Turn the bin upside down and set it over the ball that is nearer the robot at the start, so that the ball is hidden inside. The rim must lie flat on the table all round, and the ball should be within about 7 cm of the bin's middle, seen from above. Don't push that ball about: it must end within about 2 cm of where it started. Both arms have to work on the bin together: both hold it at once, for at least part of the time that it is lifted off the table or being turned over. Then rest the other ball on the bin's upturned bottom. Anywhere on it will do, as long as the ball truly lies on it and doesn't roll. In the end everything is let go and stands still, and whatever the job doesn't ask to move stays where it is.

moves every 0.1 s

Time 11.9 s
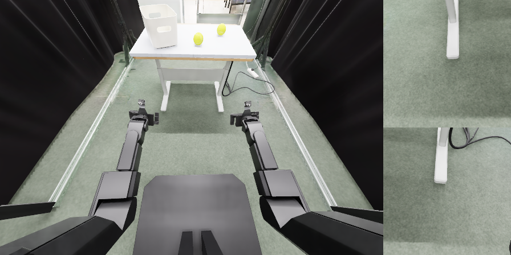C559 R575631352510552585599484499099e582606234 L436627352490551585599516502099e431606233

R497497500502498497500 L499494495502502500500 B500500498
R494492501505496495500 L499489489503504501500
R488487500508493492500 L493478481505506502486
R485484497510491490500 L488475474506507502486
R490489495506494492500 L489481479505504503493
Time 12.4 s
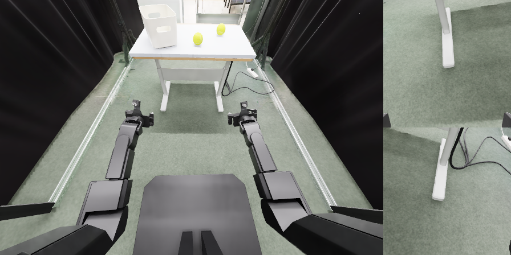C559 R570626352507542591596473505099e583606233 L434619346497545589598517495084e425605226

R491489496506494492500 L491480481504505502486
R486483498509492489500 L495475479505508500486
R490487497506493492500 L489479481505505503493
R489488496506493492500 L488481479504505502486
R488484497508492489500 L493477478504508500486
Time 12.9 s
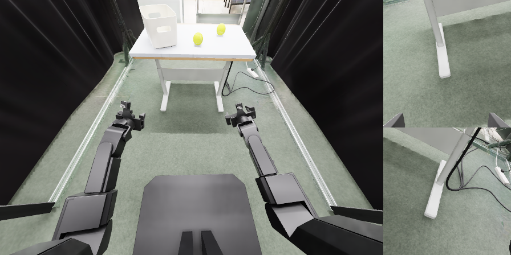C559 R565620352502529596589456512099e586605232 L432609337507539592597517485058e417601217

R488488496505493492500 L489481480503506503493
R489488496505493491500 L488480481503506502486
R487484497508492488500 L493476478504508500486
R489487497506493492500 L490482481503506502493
R488488496505493492500 L490481481502506501486
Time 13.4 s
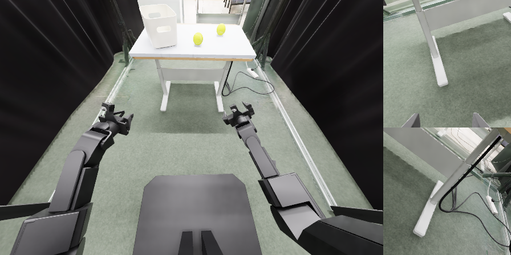C559 R559613351494520598579441516099e590604232 L428599329518534592595519475036e406594208

R487485496507491488500 L492477479503508500486
R489487496505493492500 L490481482503506502493
R489487497505493492500 L489481483501505502486
R485483497507491489500 L493476480502508499486
R488485498506493491500 L491480483502506502493
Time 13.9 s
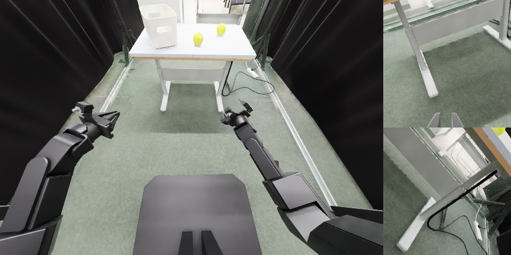C559 R553609349484512598565427520099e595602233 L424587320529529591592519464009e397585201

R489484499506493491500 L490482484500505502492
R485481499507491489500 L493476482500508499491
R489480501507493491500 L491480484500506502500
R489478502508493492500 L490480486500505502500
R485478500508490489500 L495475483500507499500
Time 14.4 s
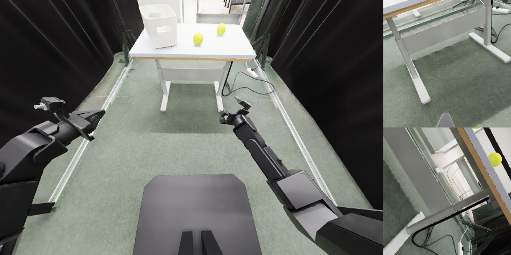C559 R547604348474507596549415519099e599599235 L421575313541527587588515454000e389574196

R489481500506492491500 L493481487500505502500
R490479501508493491500 L493478489499505502500
R485478500509491489500 L494474486497507499500
R488482500506492492500 L492480489498505503500
R490479501507492492500 L494478492498504502500
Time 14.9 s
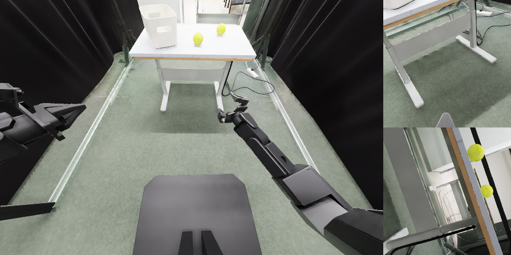C559 R541598347462503592532407516099e604596240 L418563308549528582583513446000e381561194

R487479499509491489500 L496473489496505499500
R489482499507493492500 L496478492498505502500
R489481500507492492500 L497477495497504502500
R486480499509490489500 L498474494494504500500
R490481500508493492500 L497478496497504503500
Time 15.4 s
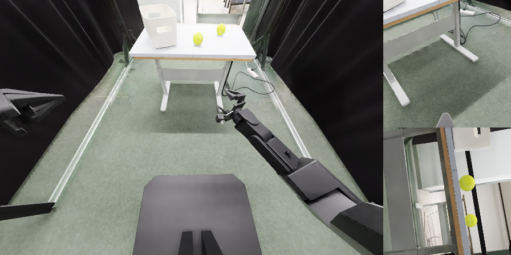C559 R535592346450500587514401508099e608592245 L417549304556533576578508438000e376550194

R490481499508493493500 L500475499496504502500
R485482497508491490500 L500473498492503499500
R490483499507493492500 L498478501495502502500
R489478500509492492500 L499483502497501502500
R485481497510489488500 L499487501495500500500
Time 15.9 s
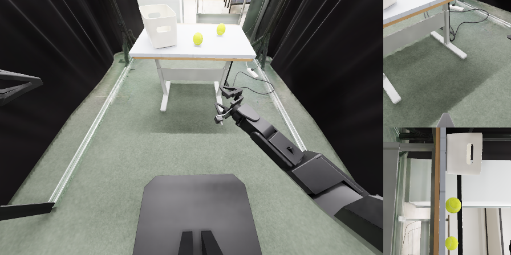C559 R529586345438499579498400497099e611588250 L417538303560539570576501435000e372540198

R484477497512488488500 L499491501497501501500
R485474498512489488500 L500497501
R484478497511489488500 L498503500
R484476496513488488500 L498503500
R485477497513488489500 L498503500
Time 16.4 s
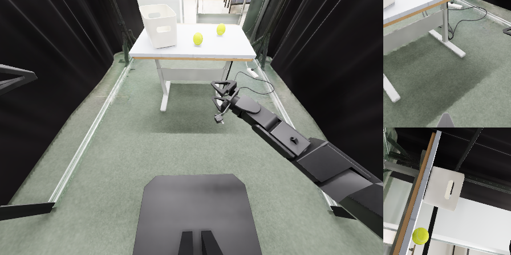C559 R521578343424499564479406475099e614581260 L418535304560540569575501434000e371538199

R486479497512488489500 L498503500
R486479497512489489500 L498502500
R486479497513489489500 L498501501
R486479497513489489500
R487480498513489489500
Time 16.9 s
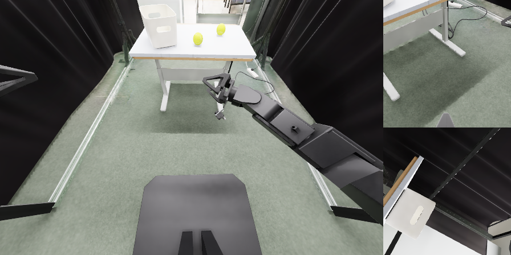C559 R513569341412503547470419450099e615574269 L417536304560541569575501434000e371538199

R488480498513489490500
R489482499512489490500
R489484500512489489500
R490485503513490489500
R490484503513491490500
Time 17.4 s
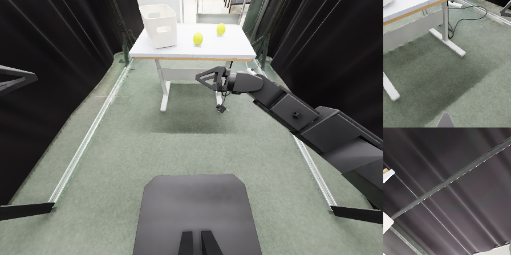C559 R507560338405511529471439426099e614566279 L417536304560541569575500434000e371538199

R489485503512490490500
R487484502512489491500
R487483504512490491500
R488484503511490490500
R488483502512489490500
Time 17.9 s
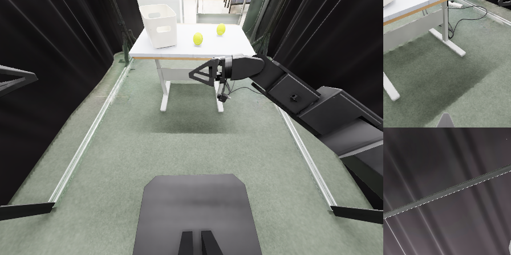C559 R500553335403522512480462410099e610557289 L417536304560541569575500434000e371538199

R488482502512489490500
R488483504511490491500
R488483504511489490500
R489484504511489490500
R489482505510489490500
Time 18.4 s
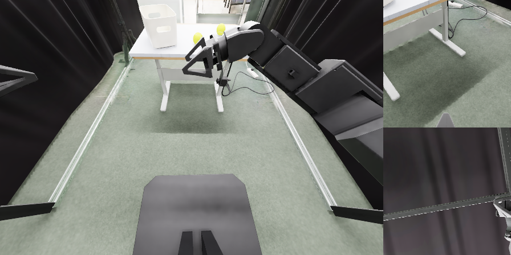C559 R494545333408538496497484401099e604546299 L417536304560541569575501434000e371538199

R490483504509488489500
R489482504509488490500
R489481504508489490500
R490482503507488490500
R491483504506489491500
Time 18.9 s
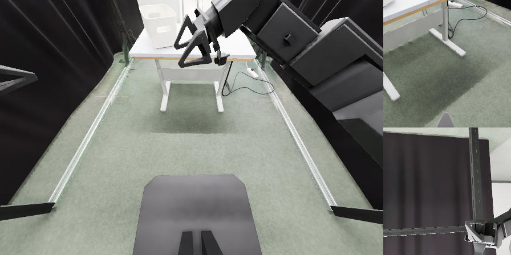C559 R489538331419557482520498402099e594532308 L417536304560541569575501434000e371538199

R493488506504494494500
R495491506502495494500
R497493503501494494500
R495490505503495495500
R495489503503495495500
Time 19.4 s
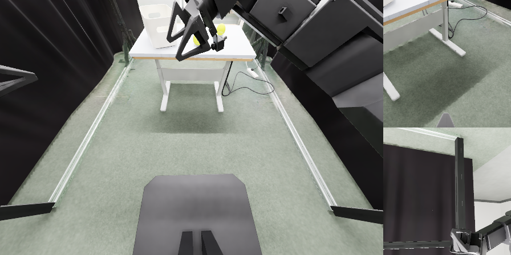C559 R487535331428566476532500405099e587523312 L417536304560541569575501434000e371538199

R497493504501497496500e492477503
R496492504501497497500e491474503
R499492504502496495500
R498493504501497496500
R497495503
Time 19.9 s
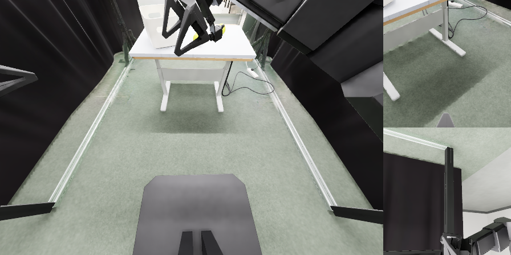C559 R486532331435570472539500408099e582514313 L417536304560541569575501434000e371538199

R499498504e498489500
R500497503e500490499
R502496504
R502496504
R501497503
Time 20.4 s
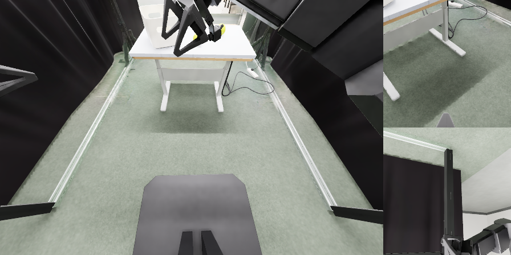C559 R485533331435571472539499408099e582513313 L417536304560541569575501434000e371538199

R500497502
R500498501
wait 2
B505500500
B510500500
B515500499
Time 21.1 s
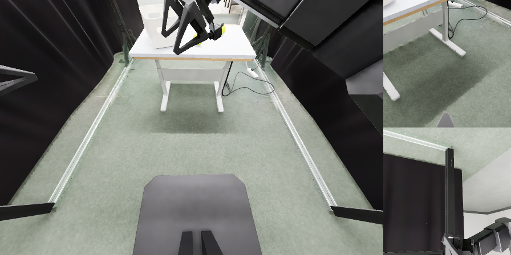C559 R485532332435571472539500408099e582512314 L417536304560541569575501434000e371538200

B519500499
B521500500
B521500500
B521500500
B521500500
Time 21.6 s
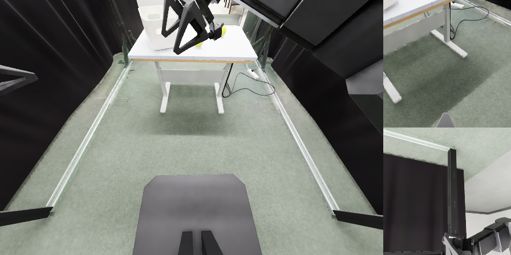C559 R485532332435571472539500408099e582512314 L417536304560541569575501434000e370538200

B521500499
B521500499
B521500500
B521500500
B521500500
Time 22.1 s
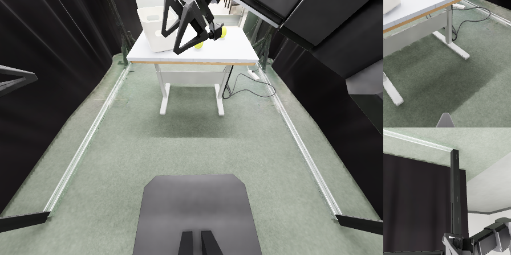C559 R486531332435571472540500408099e583511314 L418535304559541569576501435000e372537199

B521501500
B521501500
B521500499
B521500499
B521500500
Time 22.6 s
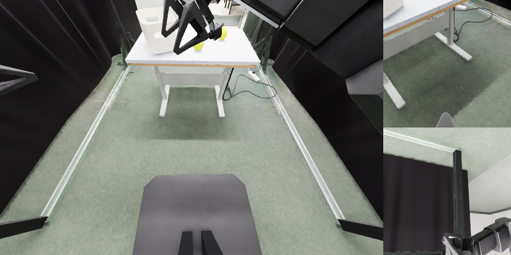C559 R482531330435571472539500408099e579511312 L415535302560541569576501434000e368537197

B521501500
B521501500
B521501499
B521501500
B521501500
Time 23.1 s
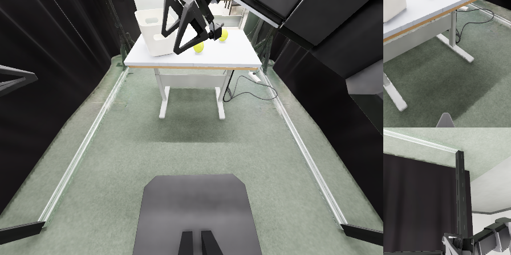C560 R486533330435571472540500408099e582513313 L418537302559541569576501435000e372538197

B521501500
B521501500
B521501499
B521501499
B521501500
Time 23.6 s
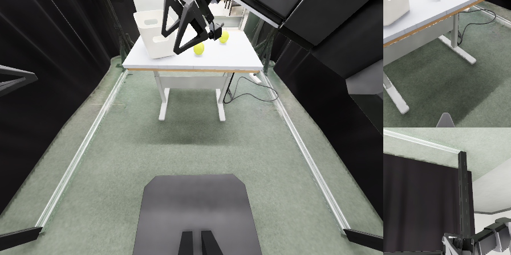C560 R488534330435571472539500408099e584514311 L420538302560541569575501434000e373539198

B520501500
B520501500
B520501500
B521501499
B521501499
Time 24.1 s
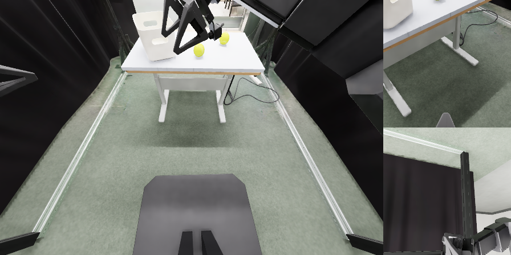C559 R485532332435571472540500408099e582512314 L418536303559541569576501435000e372538198

B521501500
B521501500
B521501500
B521501500
B521501499
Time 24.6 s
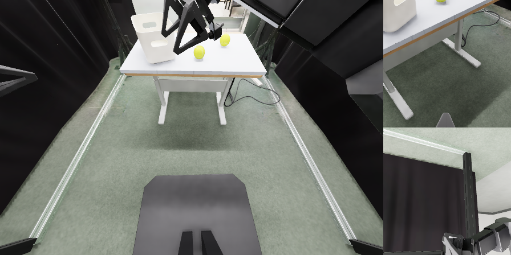C560 R488532330435571471540500409099e585512313 L421536301559541570576501435000e375538196

B521501500
B521501500
B521501499
B521501499
B521501500
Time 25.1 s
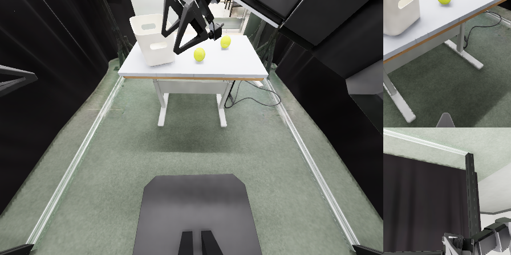C559 R484533333435571472539500408099e581514314 L416538305560541569575501434000e370539200

B521501500
B521501500
B521501500
B521501500
B521501500
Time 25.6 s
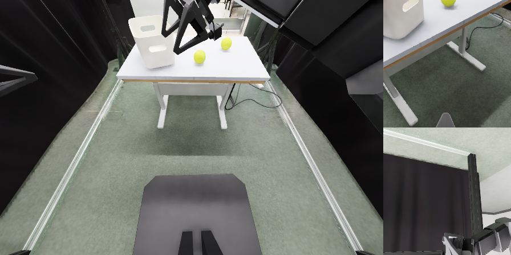C560 R488534330435571471540500408099e585515312 L420539301559541570576501435000e375540196

B521501500
B521501499
B521501499
B521501500
B521501500
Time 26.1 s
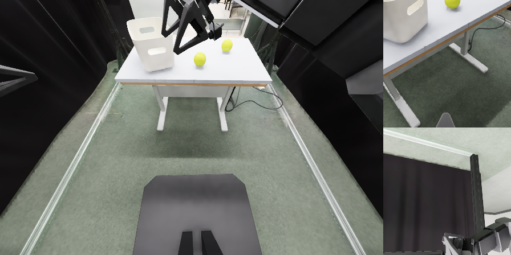C559 R485531330435571472540500408099e581512313 L417536302559541569576501435000e371537197

B521501500
B521501500
B521501500
B521501500
B521501499
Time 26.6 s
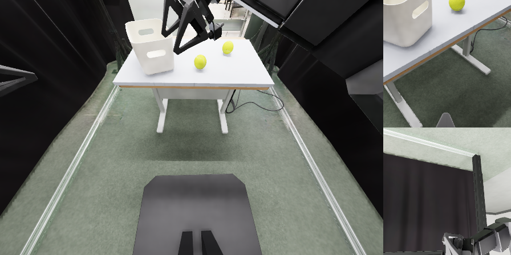C560 R487528330435571472539500408099e583509312 L419533302560541569576501435000e373534197

B520501499
B520501500
B520501500
B521501500
B521501500
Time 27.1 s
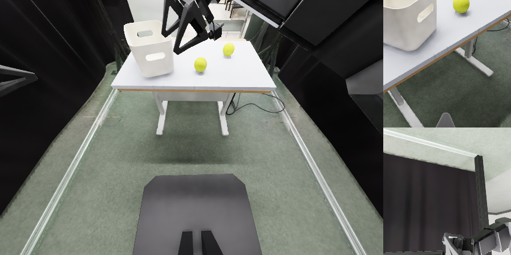C560 R486533331435571472539500408099e582513313 L418537302560541569576501435000e372538198

B521501499
B521501499
B521501500
B521501500
B521501500
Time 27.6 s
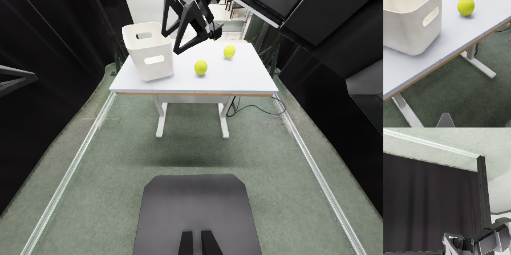C560 R487531330435571472539500408099e583511312 L419535302560541569576501435000e373536197

B521501500
B521501500
B521501500
B521501499
B521501499
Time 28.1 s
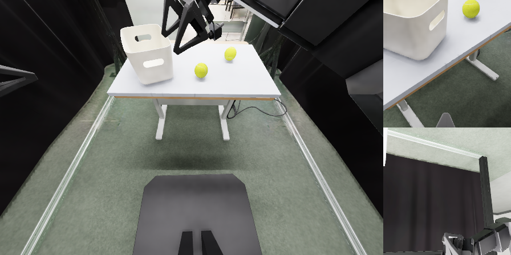C559 R485532332435571472539500408099e582512314 L417536304560541569576501435000e371538199

B521501500
B521501500
B521501500
B521501500
B521501499
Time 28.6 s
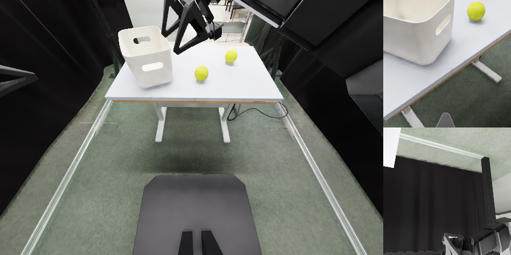C559 R486532330435571472540500408099e583512312 L418536302559541569576501435000e372538197

B521501500
B521501500
B521501500
B521501500
B521501499
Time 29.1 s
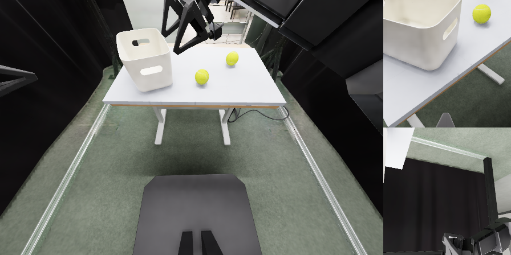C559 R486534329435571472539500408099e583514312 L418538301560541569576501435000e372540196

B520501499
B520501500
B520501500
B521501500
B521501500
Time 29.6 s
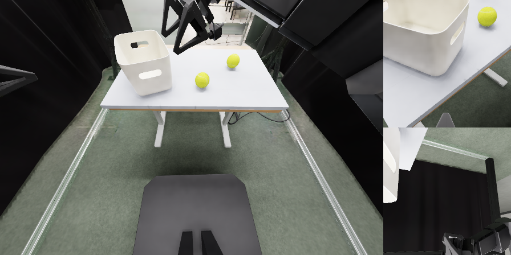C560 R488533329435571472539500408099e584513311 L420537301560541569576501435000e374538196

B521501500
B521500499
B521500499
B521500500
B521500500
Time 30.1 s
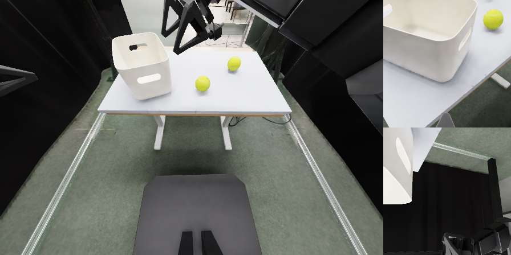C560 R492529332435571472539500408099e589509313 L424533304560541569575501434000e377535200

B521501500
B521501500
B521500500
B521500499
B521500500
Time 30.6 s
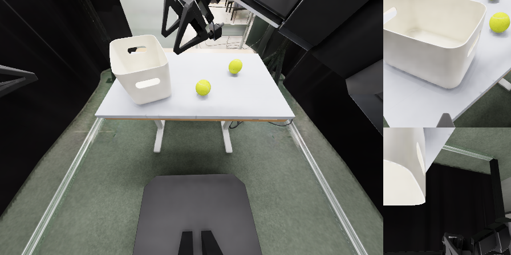C559 R488531330435571472540500408099e584511313 L420535302559541570576501435000e374537197

B521500500
B521500500
B521500499
B521500499
B521500500
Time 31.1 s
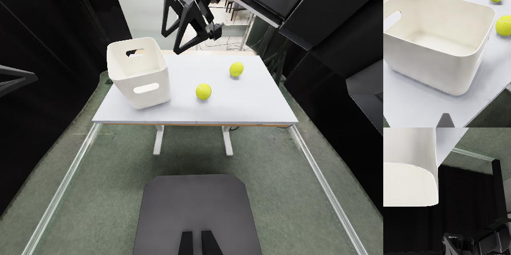C559 R488530331435571473538500408099e584511312 L419535303560541569575501434000e372536199

B521500500
B521500500
B521500500
B521500499
B521500500
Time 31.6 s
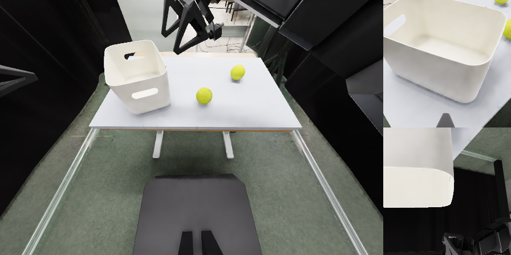C560 R486531333435571472540500408099e583511316 L419535305559541570576501435000e373537200

B521500500
B521500499
B521500500
B521500500
B521500500
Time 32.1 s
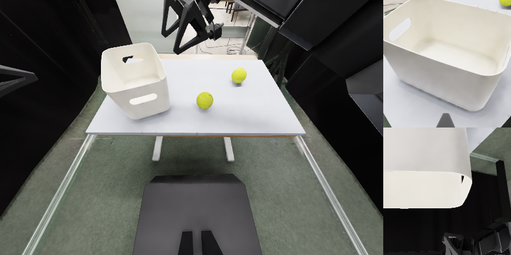C560 R486533331435571472540500408099e582513313 L418537302559541569576501435000e372539198

B521500500
B520500499
B520500499
B520500500
B521500500
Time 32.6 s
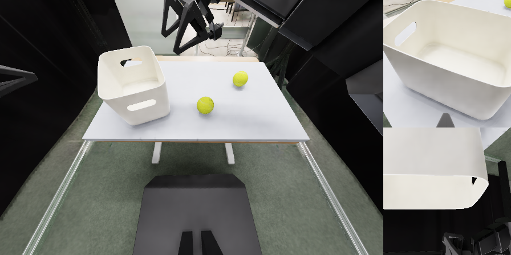C561 R485532329435571472540500408099e582512312 L417536301559541569576501435000e371537196

B521500500
B521500500
B521500500
B521500500
B521500499
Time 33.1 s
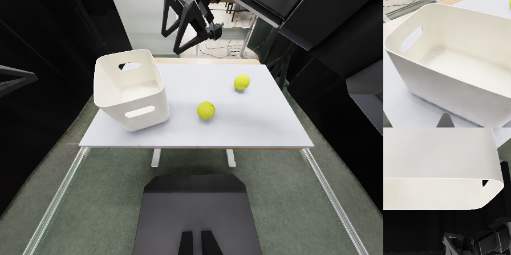C559 R485533331435571472539500408099e582513313 L417537303560541569576501435000e371539198

B521500499
B521500500
B521500500
B521500500
B521500500
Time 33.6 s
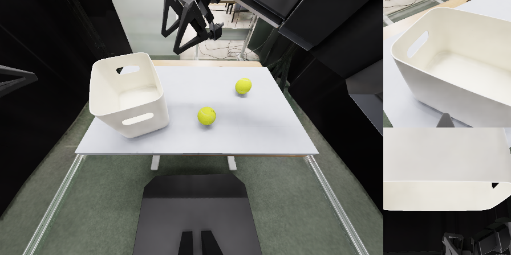C560 R486534334435571472539500408099e583514316 L418538306560541569575501434000e372540201

B521500500
B521499499
B521499499
B521499500
B521499500
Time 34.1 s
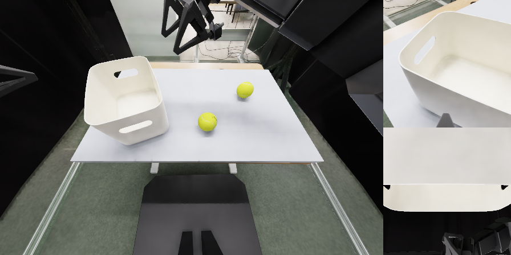C560 R485531334435571472539500408099e581511316 L417535307560541569575501434000e370537202

B521499500
B521499500
B516499499
B511499500
B506499500
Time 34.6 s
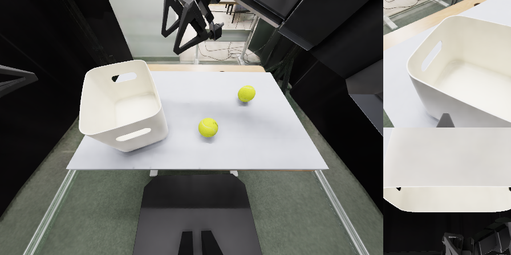C560 R488530331435571472540500408099e585510313 L421534303559541569576501435000e375536198

hold
hold
hold
R499505498 L501506499501500499500
R498511496 L502511497502501499500
R496525492500499501500 L503523494502502497500
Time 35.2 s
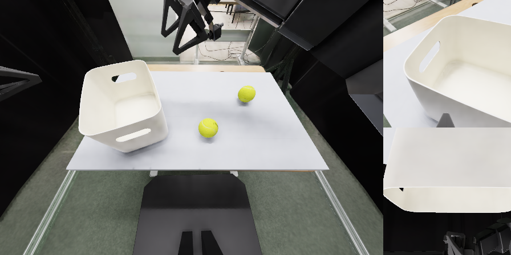C560 R488531331434571474539502408099e585511313 L422536302561539569574503433000e375537198

R493536485 L503531493503501494500
R495531485497498501500 L500524495501499495500
R495528485498498501500 L500521496502500495500
R494530488499499502500 L503524497505502495500
R494534484498498502500 L501531496504501493500
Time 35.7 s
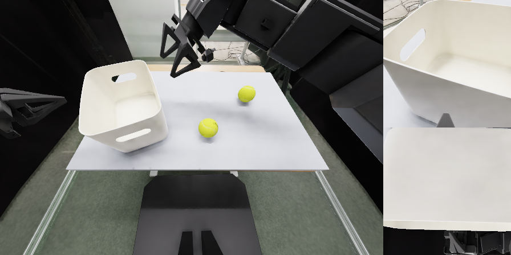C560 R485545327433569473539502408099e585522313 L424550299566532567571503429000e379546194

R493541483497498501500 L502531497503500493500
R490536483498498502500 L504528500504500494500
R492527486 L504522501503501495500
R491524487 L503519503502500494500
R489521488 L504517505502501496500
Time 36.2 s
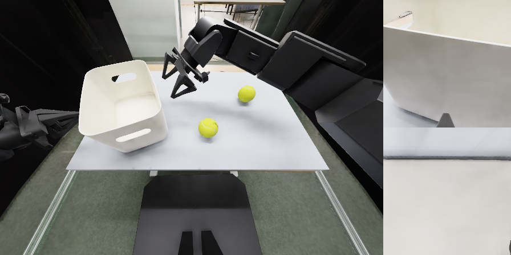C560 R483559325432568472539501408099e585533312 L426561299570526567569502427000e384557193

R489520488 L505516504502501495500
R492515490 L502511504502499496500
R493511492 L502509504502499496500
R494511493 L504509503502500497500
R494513493 L503509504501500497500
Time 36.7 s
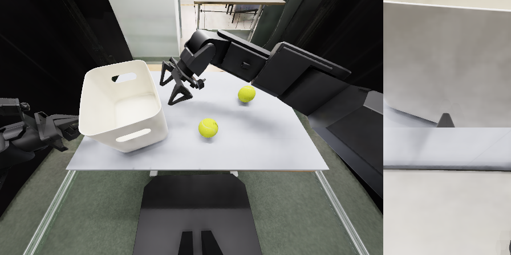C560 R480565322432568472540501408099e583538312 L429567300572521566567502426000e387564195

R494513493 L503507503501500497500
R494510494 L502507504
R495510494 L502507503502500497500
R495511495 L503507503502500497500
R495510495 L502505504501499497500
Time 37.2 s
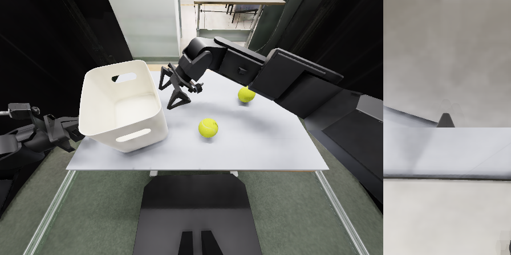C560 R478568321432568471540501408099e581540312 L430570300574519565566502425000e389567196

R496507496 L501502503
R498505498 L501501502
R499505498 L501500502
R498505498 L501500502
R499504498 L501500502
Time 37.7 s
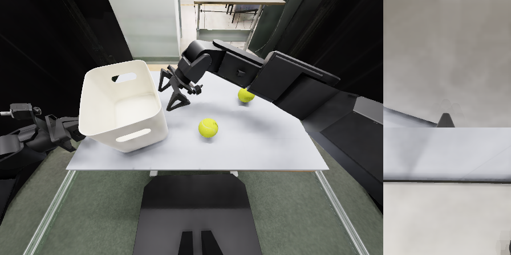C560 R478569320432567470540501409099e581542311 L430570301574518565566501425000e389568196

R499502499
hold
hold
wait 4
R497500499 L503501501
R493500498 L507501503
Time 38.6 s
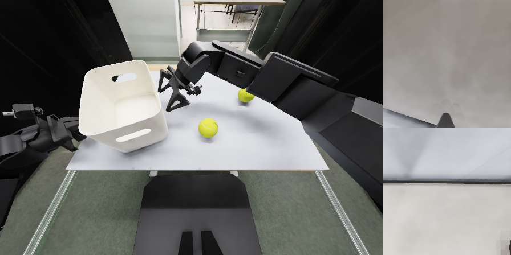C560 R477570320432567470540500409099e580542311 L430571301573517566567501425000e390569196

R491500495 L510499502
R492500495 L511497501
R493501492500498501500 L513495499
R492500489500497501500 L513494498502503501500
R492500487499497501500 L512494497503504500500
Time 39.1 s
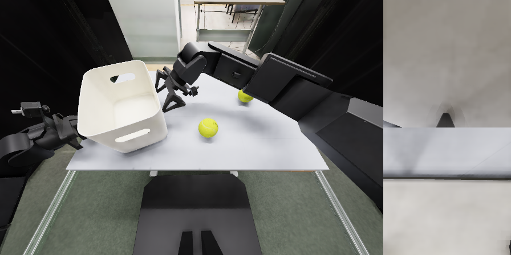C560 R474570319432567471540501408099e578543312 L432571303573517566567501426000e390570198

R491499486499496501500 L512493497503504500500
R491494486499496502500 L512490496502503500500
R491491487500496502500 L512486496502503500500
R491483487500496502500 L512479495503504500500
R491476486500496502500 L513473493503505500500
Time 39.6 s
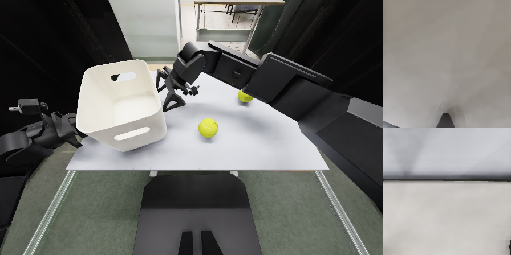C560 R474569320432567471539499408099e578542312 L432568304572516568569499427000e390570198

R491468485501495503500 L513468492503505502500
R491462485502494503500 L513466491503506503500
R491464484502494503500 L514471490502506503500
R491469484502494502500 L514477490502505503500
R492478483502494502500 L514485489502505502500
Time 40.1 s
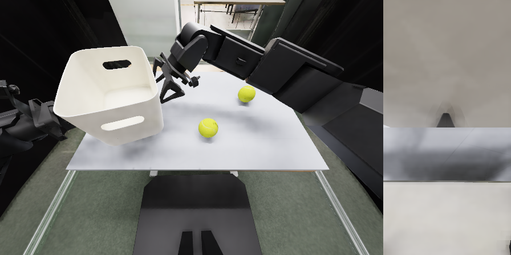C560 R474559320432568471539499408099e578536313 L432557304572515568569501427000e386564199

R491484484502494503500 L514491490501505502500
R491488483501495503500 L514495491500505502500
R491489484501495503500 L514495491501506502500
R492489483501495503500 L514495490501506502500
R492490484501495502500 L514495491501506502500
R492490483501495502500 L513495491501505502500
R491489483501495503500 L513495491501505502500
R491489484501495503500 L513495491501505502500
R492489484501495503500 L514495491501506502500
R492490483501495503500 L514495491501506502500
R492490483501495502500 L513495491501505502500
R492490483501495502500 L514496491501505501500
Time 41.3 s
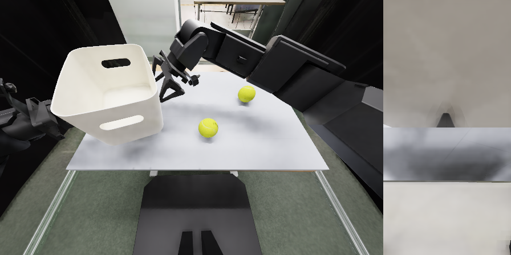C560 R474559320432568471539499408099e578535313 L432556304572516568569501427000e385563199

R500500500500500500500 L500500500500500500500 B500500500
R500500500
hold
R500497498 L502500498
R500497498 L503499498
R499495495501498501500 L505498495500502501500
R497494491501497501500 L507498493500504501500
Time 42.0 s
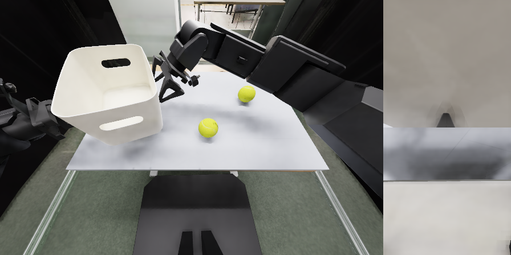C560 R474559320432567471539499408099e578535313 L432557304572515568569501427000e385563199

R497493491501497502500 L509497492500504502500
R496491489501496502500 L510495492500505502500
R495490487501495502500 L512494490501505502500
R494490486502495502500 L512495491501505502500
R494487487501496502500 L511495492502505502500
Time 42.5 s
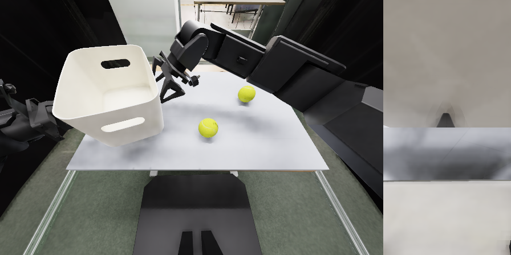C560 R474559319433568470540499408099e578535313 L433557303573517567567501426000e385562199

R494485487501496502500 L511495492502505501500
R493486487501496503500 L510495493501504501500
R493487488501496503500 L510495494501504501500
R493488488501496503500 L510495494501504501500
R493488488501496503500 L510496494501504501500
R493488488501496503500 L510496494501504501500
R493488488501496503500 L510496494501504501500
R493488488501496503500 L510496494501504501500
R493488488501496503500 L510496494501504501500
R493488488501496503500 L510496494501504501500
R493488488501496503500 L510496494501504501500
R493488488501496503500 L510496494501504501500
R493488488501496503500 L510496494501504501500
R493488488501496503500 L510496494501504501500
R492488486497496503500 L512496493501504501500
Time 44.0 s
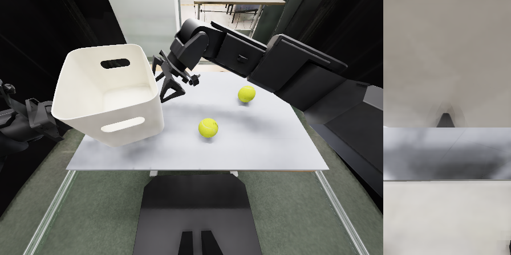C560 R475558319433567469540498408099e579535313 L433556303573516566567501426000e384562199

R491488484493496504500 L513495492501505501500
R492488484488496504500 L515493491501505501500
R493489484483497504500 L517491490502505502500
R494488483482497504500 L520487489502506502500
R495486481482498504500 L522483488502507502500
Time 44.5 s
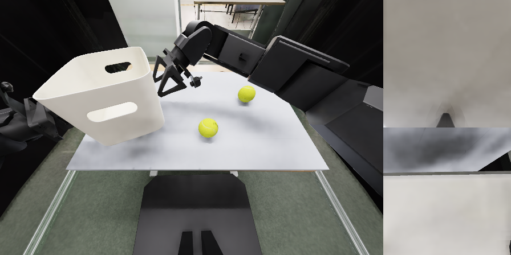C560 R476553318429555455538476411099e580535313 L434555302573516566567500426000e384561199

R497483480483499504500 L524479487502508502500
R499482479483499504500 L526477486502509502500
R502483477483499504500 L528477486503509502500
R504485476483500503500 L529478485503509502500
R506487476483501503500 L530479485502509502500
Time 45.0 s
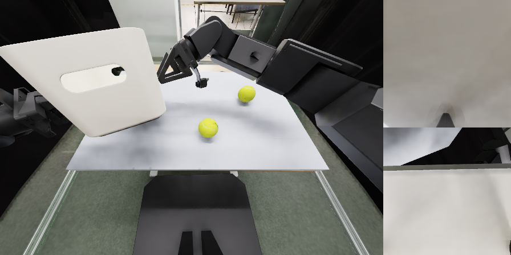C560 R480545317423536448531450419099e586535311 L438548301576517563564499423000e381556201

R507487476484501503500 L530479485503510502500
R508489476484502502500 L531480485503510502500
R508489476484503502500 L531480486503510502500
R510489476484503502500 L532481485503511502500
R511489476484503502500 L532481484504511502500
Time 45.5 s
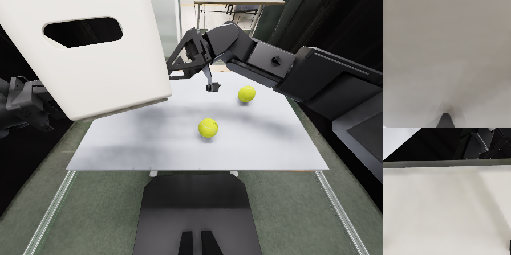C560 R487540315415519451522428434099e598536306 L445542301579518558559499420000e377551205

R511490475485503502500 L532482484503510501500
R512490475485504502500 L532482484503510501500
R512492474485504501500 L532483484504511501500
R513492473485504501500 L532484484503511501500
R513493473486504500500 L531485484503510501500
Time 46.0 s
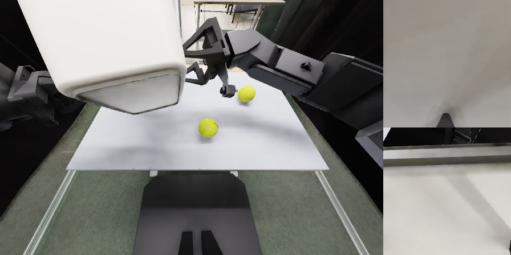C560 R496535313407505464513412454099e612536299 L454538300583518552553499415000e374546212

R513493472486504500500 L531486484503510501500
R512493472486504500500e521504481 L530486484503510500500
R512493472486504500500e521504480 L529486484503510501500
R512492471486504500500 L528485485503509500500
R512491471487504500500 L528485485503509500500
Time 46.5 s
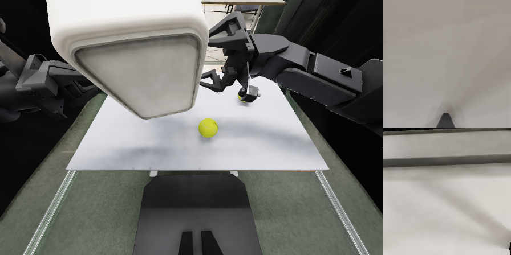C560 R505532311402499483505403478099e624535288 L463534300587518546547500412000e373542221

R512490471487505499500 L529485484502510500500
R512490471486505499500 L529486484502510501500
R511489470487504499500 L528486484503509500500
R511488472488504498500 L527486485503509499500
R511488473488504497500 L527487486502509497500
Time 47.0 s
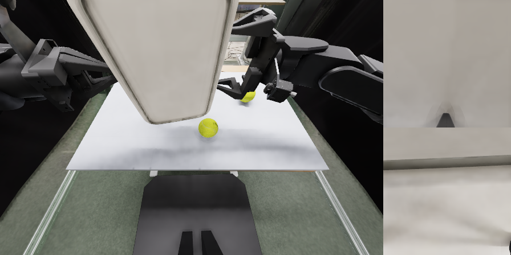C560 R515529308400501504500400507099e635530277 L471530300590520539540500408000e373543232

R511487474489504497500 L527486487502509497500
R511488474489503497500 L527488487502509498500
R511488474488501497500 L527488487503509498500
R511488475487500497500 L527489487502509498500
R511488477486500497500 L527490488502509498500
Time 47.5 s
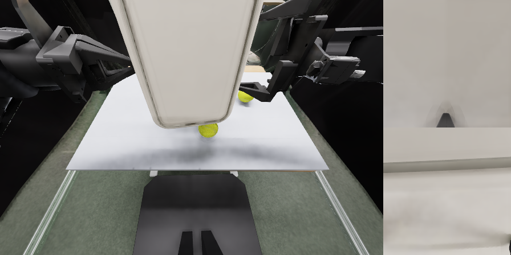C560 R524526306402510516496407536099e642521266 L480526300593520532533500406000e377549245

R510489478486500497500 L526490489502509498500
R509490479487500498500 L525491489502509498500
R507490480486499498500 L523491490502508498500
R506491481486499497500 L522493491501507498500
R505491485486499498500 L521494492501507498500
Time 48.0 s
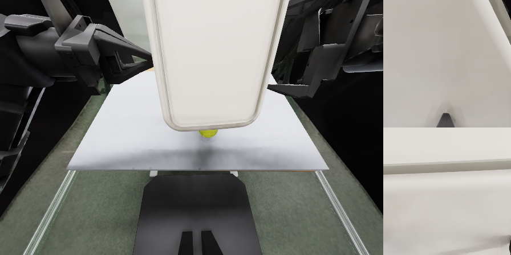C560 R533523303404522520495422562099e646514257 L488524300595520525526500403000e383553256

R504494487485500498500e502496495 L521495493502507498500
R503496489484500498500e500498499 L519497494501507498500
R501495489484498499500 L518497493501506498500
R499497490484498499500 L515499494501505498500
R498496492485499499500 L514499494501506498500
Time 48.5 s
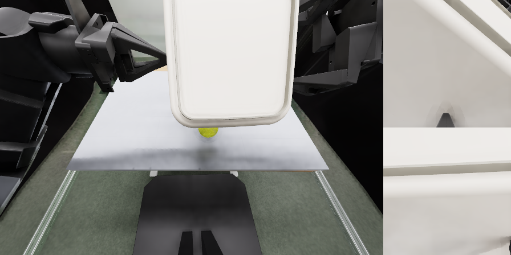C560 R537523302407533517496446584099e646512255 L493524300596519521521500402000e386555262

R496498492484498498500 L512499494501505499500
R495497493483497498500 L511498495501504500500
R493496496484497499500 L508497495501503502500
R492495497484497499500 L507497496501503502500
R491495497483497498500 L507496497501503502500
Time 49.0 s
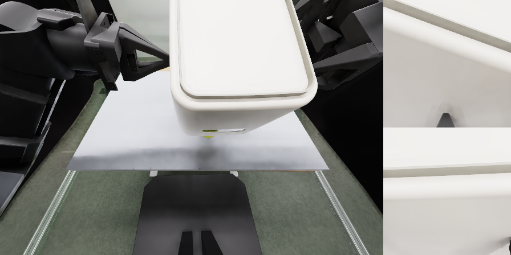C560 R539523302410543506496477597099e645509259 L494525301595524520520501402000e388554265

R491495498483497498500 L507496497500503503500
R492495497484497499500 L507495497500503502500
R492496497483497499500 L507495497501503501500
R491497496487497499500 L507496497500503499500
R491496497491497500500 L506495498500503498500
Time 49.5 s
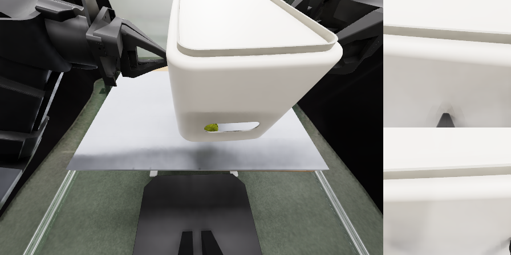C560 R539523304412547494496506600099e642507264 L494525302594529520520501402000e388552267

R491495494495496501500 L507496496500503498500
R492495494500496502500e497503507 L507496495501503498500
R492495494501497502500e498504506 L507496494501503498500
R492496494500497502500 L507496494501503498500
R492498493500497502500 L507496494501503498500
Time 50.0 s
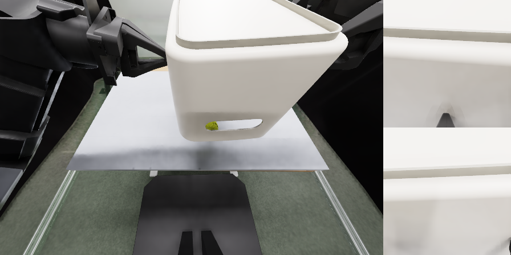C560 R539522304412548493496507600099e642507265 L494525302594529520520501402000e388552267

R491498493500497502500 L506496495501503498500
R492498493500497502500 L507496494501503498500
R492498492500496502500 L507496494501503498500
R492498492500496502500 L507496494501503498500
R492498493499497502500 L507496494501503498500
R492498494499497502500 L507496494501503498500
R492498493500497502500 L507496494501503498500
R492498493500497502500 L507496494501503498500
R491505493500497502500 L506502494500506500500
R491512494500497502500 L506509494500508501500
R491523493500496502500 L507519495499510502500
R491530492500496502500 L507527494499511503500
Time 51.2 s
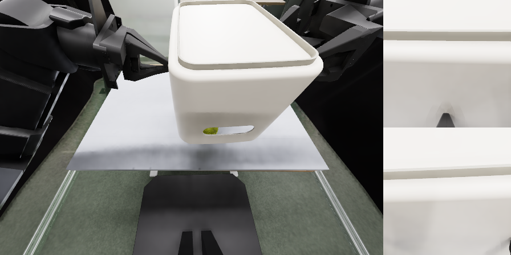C560 R538528304412547493495505600099e642510265 L494530302593534512512503401000e388552267

R491533492498497502500 L508533495498511503500
R491532492499497502500 L508533494498512503500
R491532493499497502500 L509532495497512502500
R491531493499497502500 L509531495498511502500
R491531493499497503500 L509532495498507500500
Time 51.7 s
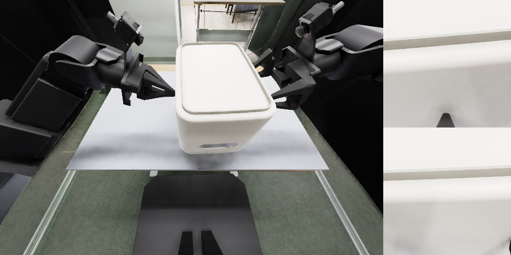C560 R538546304412547493494504600099e642516266 L493547302591542498496503400000e390556266

R490531494498498503500 L509532495498504498500
R490527494498497503500 L509529494497503497500
R490522494498497503500e496520507 L510523495498502497500
R491516495499498503500e496518505 L510516496499502496500
R490512494499498504500 L509512495498502496500
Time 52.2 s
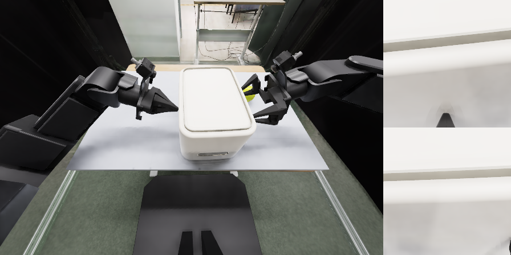C560 R538560304412547493495506600099e641523267 L493561302590543496495502400000e392563262

R491506495500497503500 L508508496499501496500
R491504496500497503500 L508506497500501496500
R491503497500498503500 L508504497499502497500
R492502496500498503500 L507504497499501498500
R495503498499499502500 L506504498
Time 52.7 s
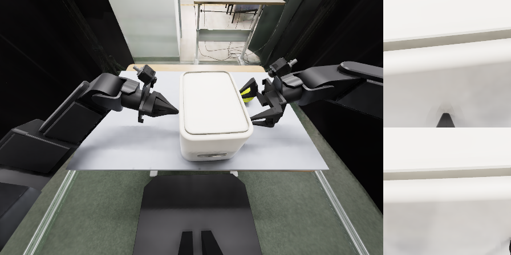C560 R538563304411546493494505600099e641525267 L493563302591542496495503400000e392565261

R497504500499500501500 L504505499498500499500
R501503502499501500500 L501506500
R504504503 L498506500
R510502503 L492504500
R515501503 L487501502
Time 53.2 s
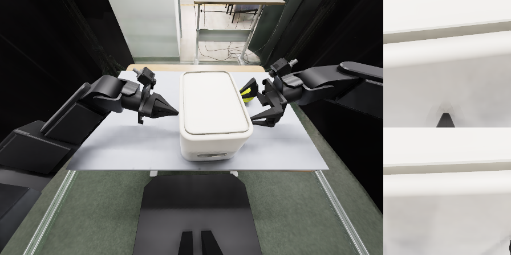C560 R539563305411545492494506600099e641525267 L493564301591540494493502400000e392565260

R519497506500503499500 L481499502499498501514
R524495511500505498500 L474498505499497502511
R528496521501507498500 L474497504499498502529
R530497529502508497500 L478497505499497501520
R530499532503509497500 L480495505500497501511
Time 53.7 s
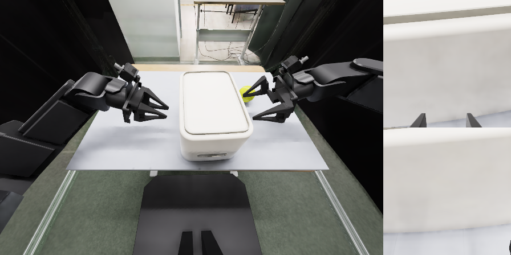C560 R548564309413549496499507600099e643523263 L485562301591541494493501400030e387561257

R530499532503509497493 L481495504500498501521
R531501532503509496493 L481496504499498501520
R531501533503509496500 L482496506500498501511
R530501531502509496500 L482496506500498502521
R527500529502508497500 L484495505500498501520
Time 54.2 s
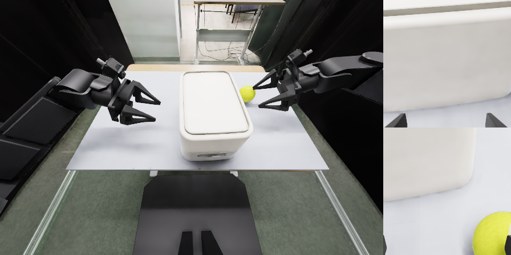C560 R561567324416554508512504599092e643522263 L478560300591540494493500400063e383556253

R522499524503506498500 L485495505501498501511
R519499521503505498500 L487496505
R514497517502504498500 L489497505
R510496515502504499500 L490497505
R507495512502503500500e500504501 L491497505
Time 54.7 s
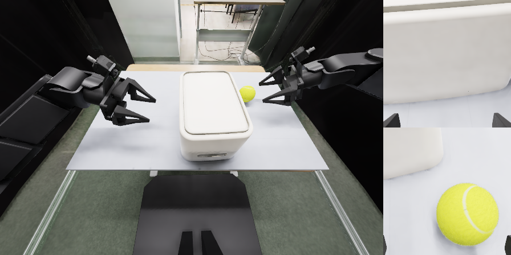C560 R569567331419557515519502598092e643521263 L475559300591541494493500400069e381554252

R507496510e500504500 L491497505
R506499509501502500500 L492496505
R507504507 L492496505
R506504506500502499500 L492496505
R506503507 L492497505
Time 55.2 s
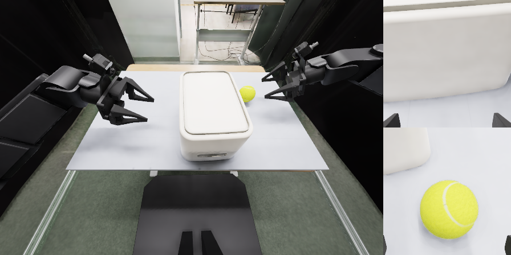C560 R571567334420558518521500598092e643522263 L474558300591541494493500400069e381553251

R503502503 L493497505
R502501503 L494497505
L494497504
L494498504
L494498504
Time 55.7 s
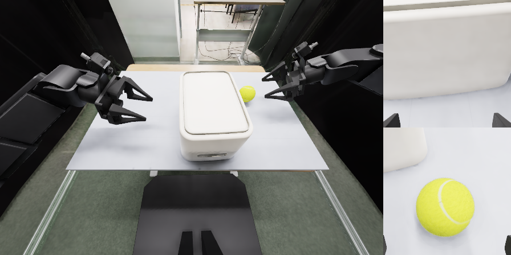C560 R572567335420558518522500598092e643522264 L473558301591541495494500400069e380552251

L496499503
L498499502
hold
hold
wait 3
R492507502500500500495
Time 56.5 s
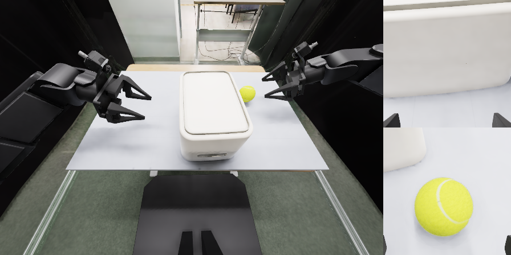C560 R572567336421558519522499597091e643523264 L472557302591541496495500400069e380552251

R484514503500500500495
R476518501499499501496
R477517498
R478513496
R484507495
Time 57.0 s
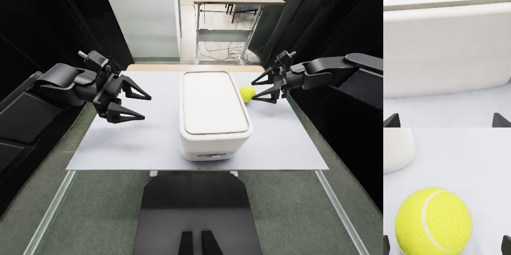C560 R564574339421558520524499597087e640527269 L472557302591541496495500400069e380552251

R486506494
R487506496
R486507495
R486506494
R488505494
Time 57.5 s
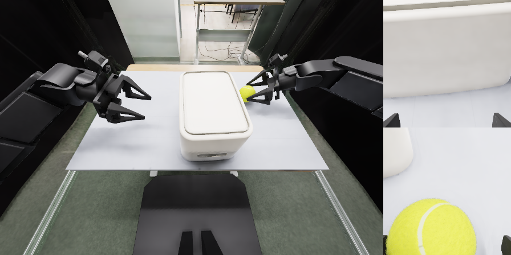C560 R561576340421558520524499597087e639528271 L472557302591541496495500400069e380552251

R489505494
R488505494
R488505494
R490504493499498500495
R492502493499498500495
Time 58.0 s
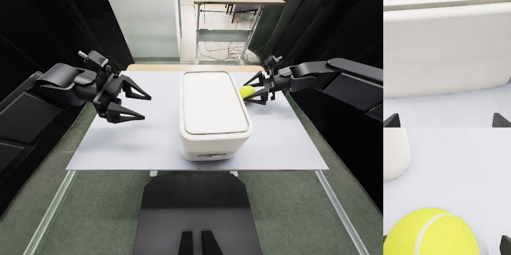C560 R559578340421558520524499597083e638530272 L472557302591541496495500400069e380552251

R494501492499498500491
R494501493500498501491
R494501493500498501491
R495502493499498500491
R497500495499498500491
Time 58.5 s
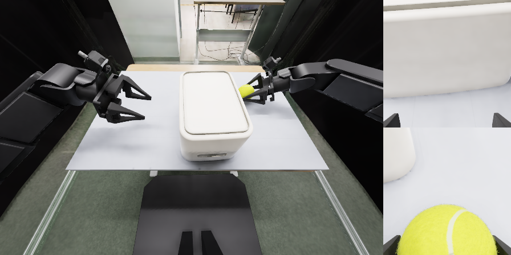C560 R558578339421558519523499597066e638530272 L472557302591541496495500400069e380552251

R498500497500499500491
R499500499500500500491
R499500498500499501491
R500500500500500500492
R501500501500501500495
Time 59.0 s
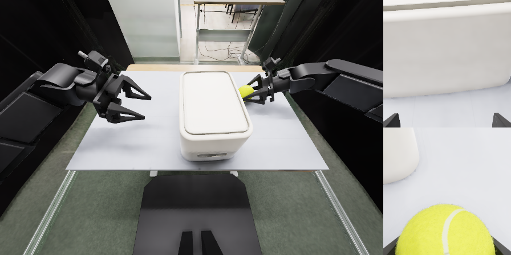C560 R557578339421558519522499597062e638530272 L472557302591541496495500400069e380552251

R501500500500500500495
R501500500500500500506
hold
hold
hold
R500494501
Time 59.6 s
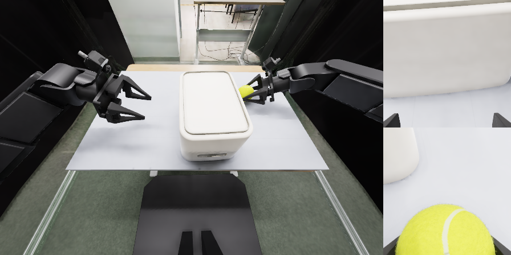C560 R557578339421558519522500597062e638529272 L472557302591541496495500400069e380552251

R501488501
R501472502
R500457502
R502442505504501500500
R503438504503502500500
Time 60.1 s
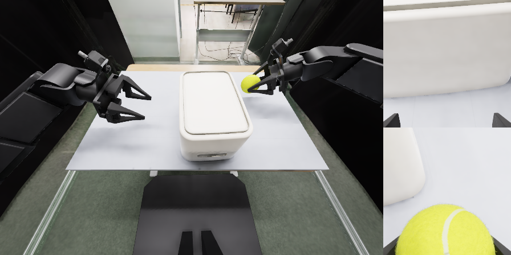C560 R557564338421558518524502597062e639524271 L472557302591541496495500400069e380552251

R502437502503501500500
R502437503504501500500
R499442500503501500500
R496445497503501500500e501488497
R486458488503500500500e502493496
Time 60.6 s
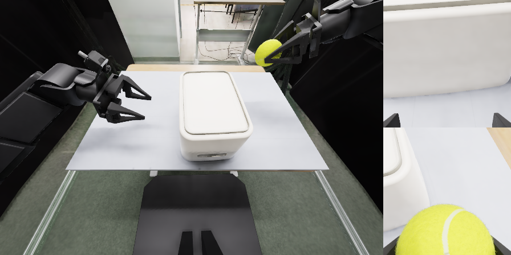C560 R557538339422559521527502596062e640516269 L472557302591541496495500400069e380552251

R476467482503500501500
R469481473503498500500
R468489471503498500500
R470494471502498499500
R471495472503498499500
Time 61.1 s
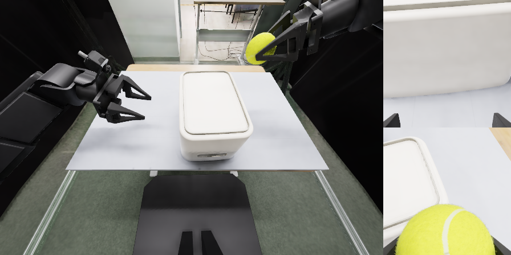C560 R544534328422558523529503596062e640515269 L472557302591541496495500400069e380552251

R469496473503498500500
R468496471503498500500
R478496480503497499500
R476496478503496499500
R474496481
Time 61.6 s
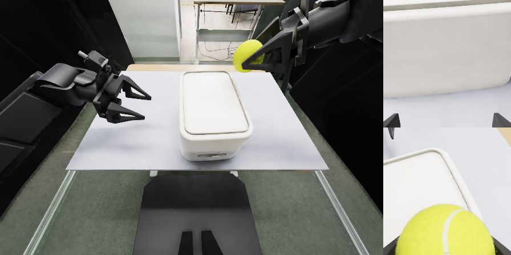C560 R533534319423558525532502595062e639515272 L472557302591541496495500400069e380552251

R466497471502497500500e490506518
R465499469503496500500e488507521
R469500472503496501500
R476505476
R482507482
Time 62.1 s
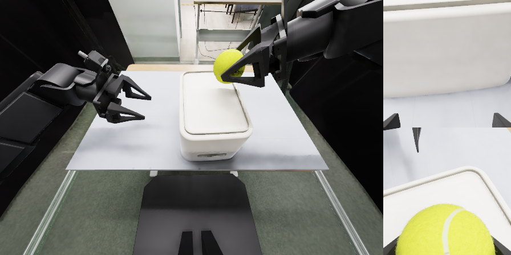C560 R521534309422557526531499595062e634517280 L472557302591541496495500400069e380552251

R486510486
R489511488
R492507491
R494507493
R495507496
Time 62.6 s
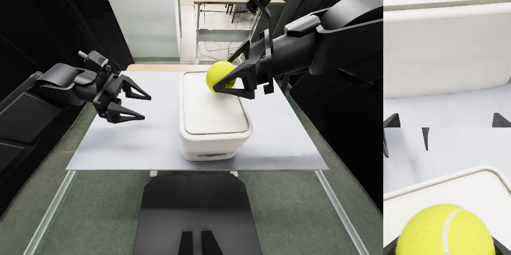C560 R517538306422557525530499595062e631519283 L472557302591541496495500400069e380552251

R496509496
R496507496
R497504497
R496504496
R496505497
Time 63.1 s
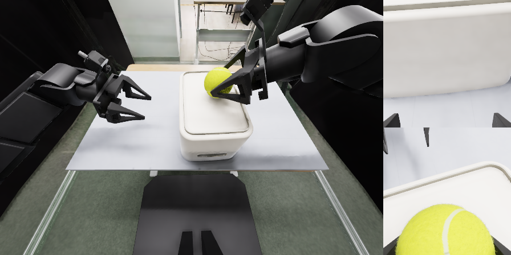C560 R516541305422557525530499595062e631520283 L472557302591541496495500400069e380552251

R497504496
R498502497
R498502497
R498502497
R498502497
R498502497
R499502498
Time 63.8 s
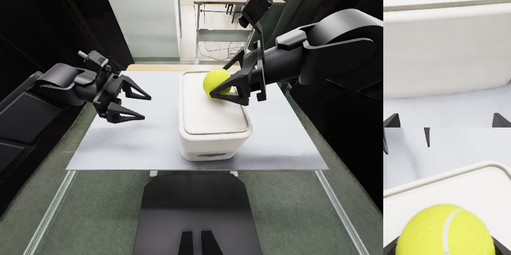C560 R516541305422557525530499595062e631521284 L472557302591541496495500400069e380552251

R499502499
R500502499
R500501499
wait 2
R500501499499501499514
R500501499499501499510
R499499499500500500505
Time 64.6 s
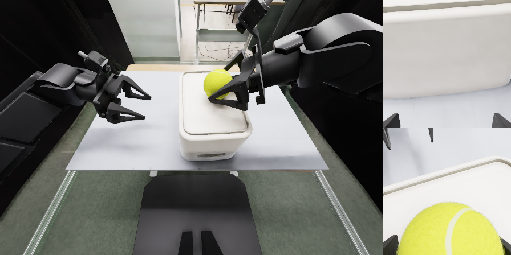C560 R516543303422558524529500596072e630521284 L472557302591541496495500400069e380552251

R501496503
R501496504
R501497504
R501498503501501501516
R501498503501501501516
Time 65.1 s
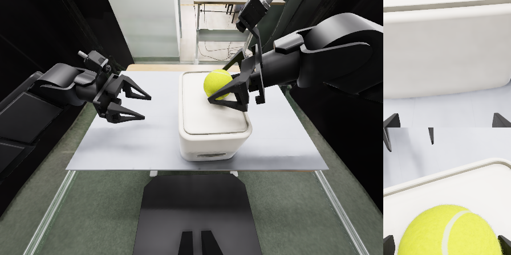C560 R515542304422558524529500596083e630521284 L472557302591541496495500400069e380552251

R501499502500500500509
hold
R501499502
hold
R503497500
R506494499
R514488497500501500508
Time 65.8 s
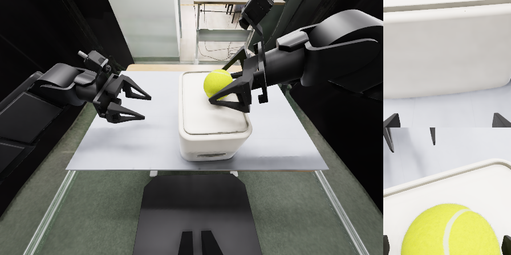C560 R517541303422558523529501596089e632520282 L472557302591541496495500400069e380552251

R520482495501501500508
R525474494502501500509
R527472490502500500506
R525473491503500500500
R522477492
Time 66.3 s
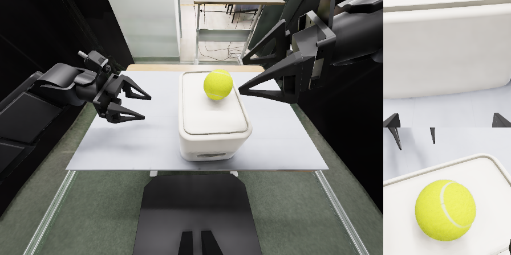C560 R529530300422558524529501596099e640515269 L472557302591541496495500400069e380552251

R514484494
R511488498
R505494498
R503496500
R501498500
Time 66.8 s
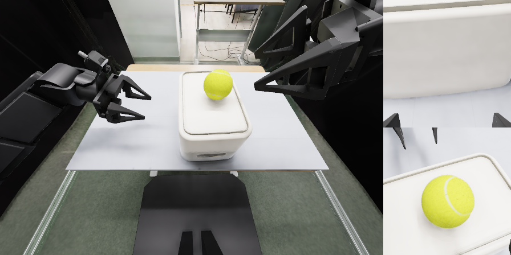C560 R532527299422558524529500596099e643513264 L472557302591541496495500400069e380552251

R501498500
R501498500
R501498500
R501498500
hold
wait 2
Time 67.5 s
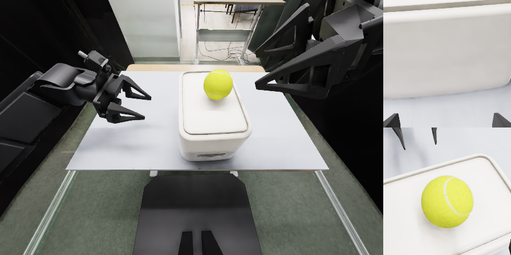C560 R532526299422558524529499596099e643513264 L472557302591541496495500400069e380552251

hold
hold
hold
hold
hold
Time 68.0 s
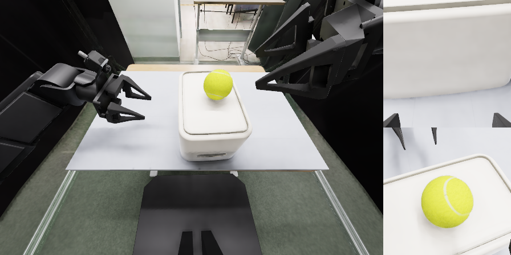C560 R532526299422558524529499596099e643513264 L472557302591541496495500400069e380552251

hold
hold
hold
hold
hold
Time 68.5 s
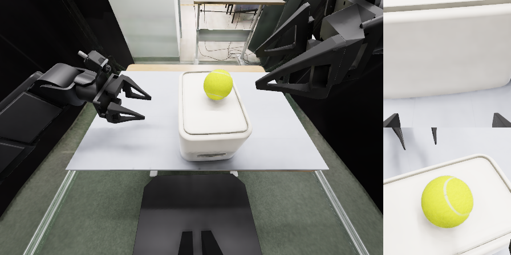C560 R532526299422558524529499596099e643513264 L472557302591541496495500400069e380552251

done
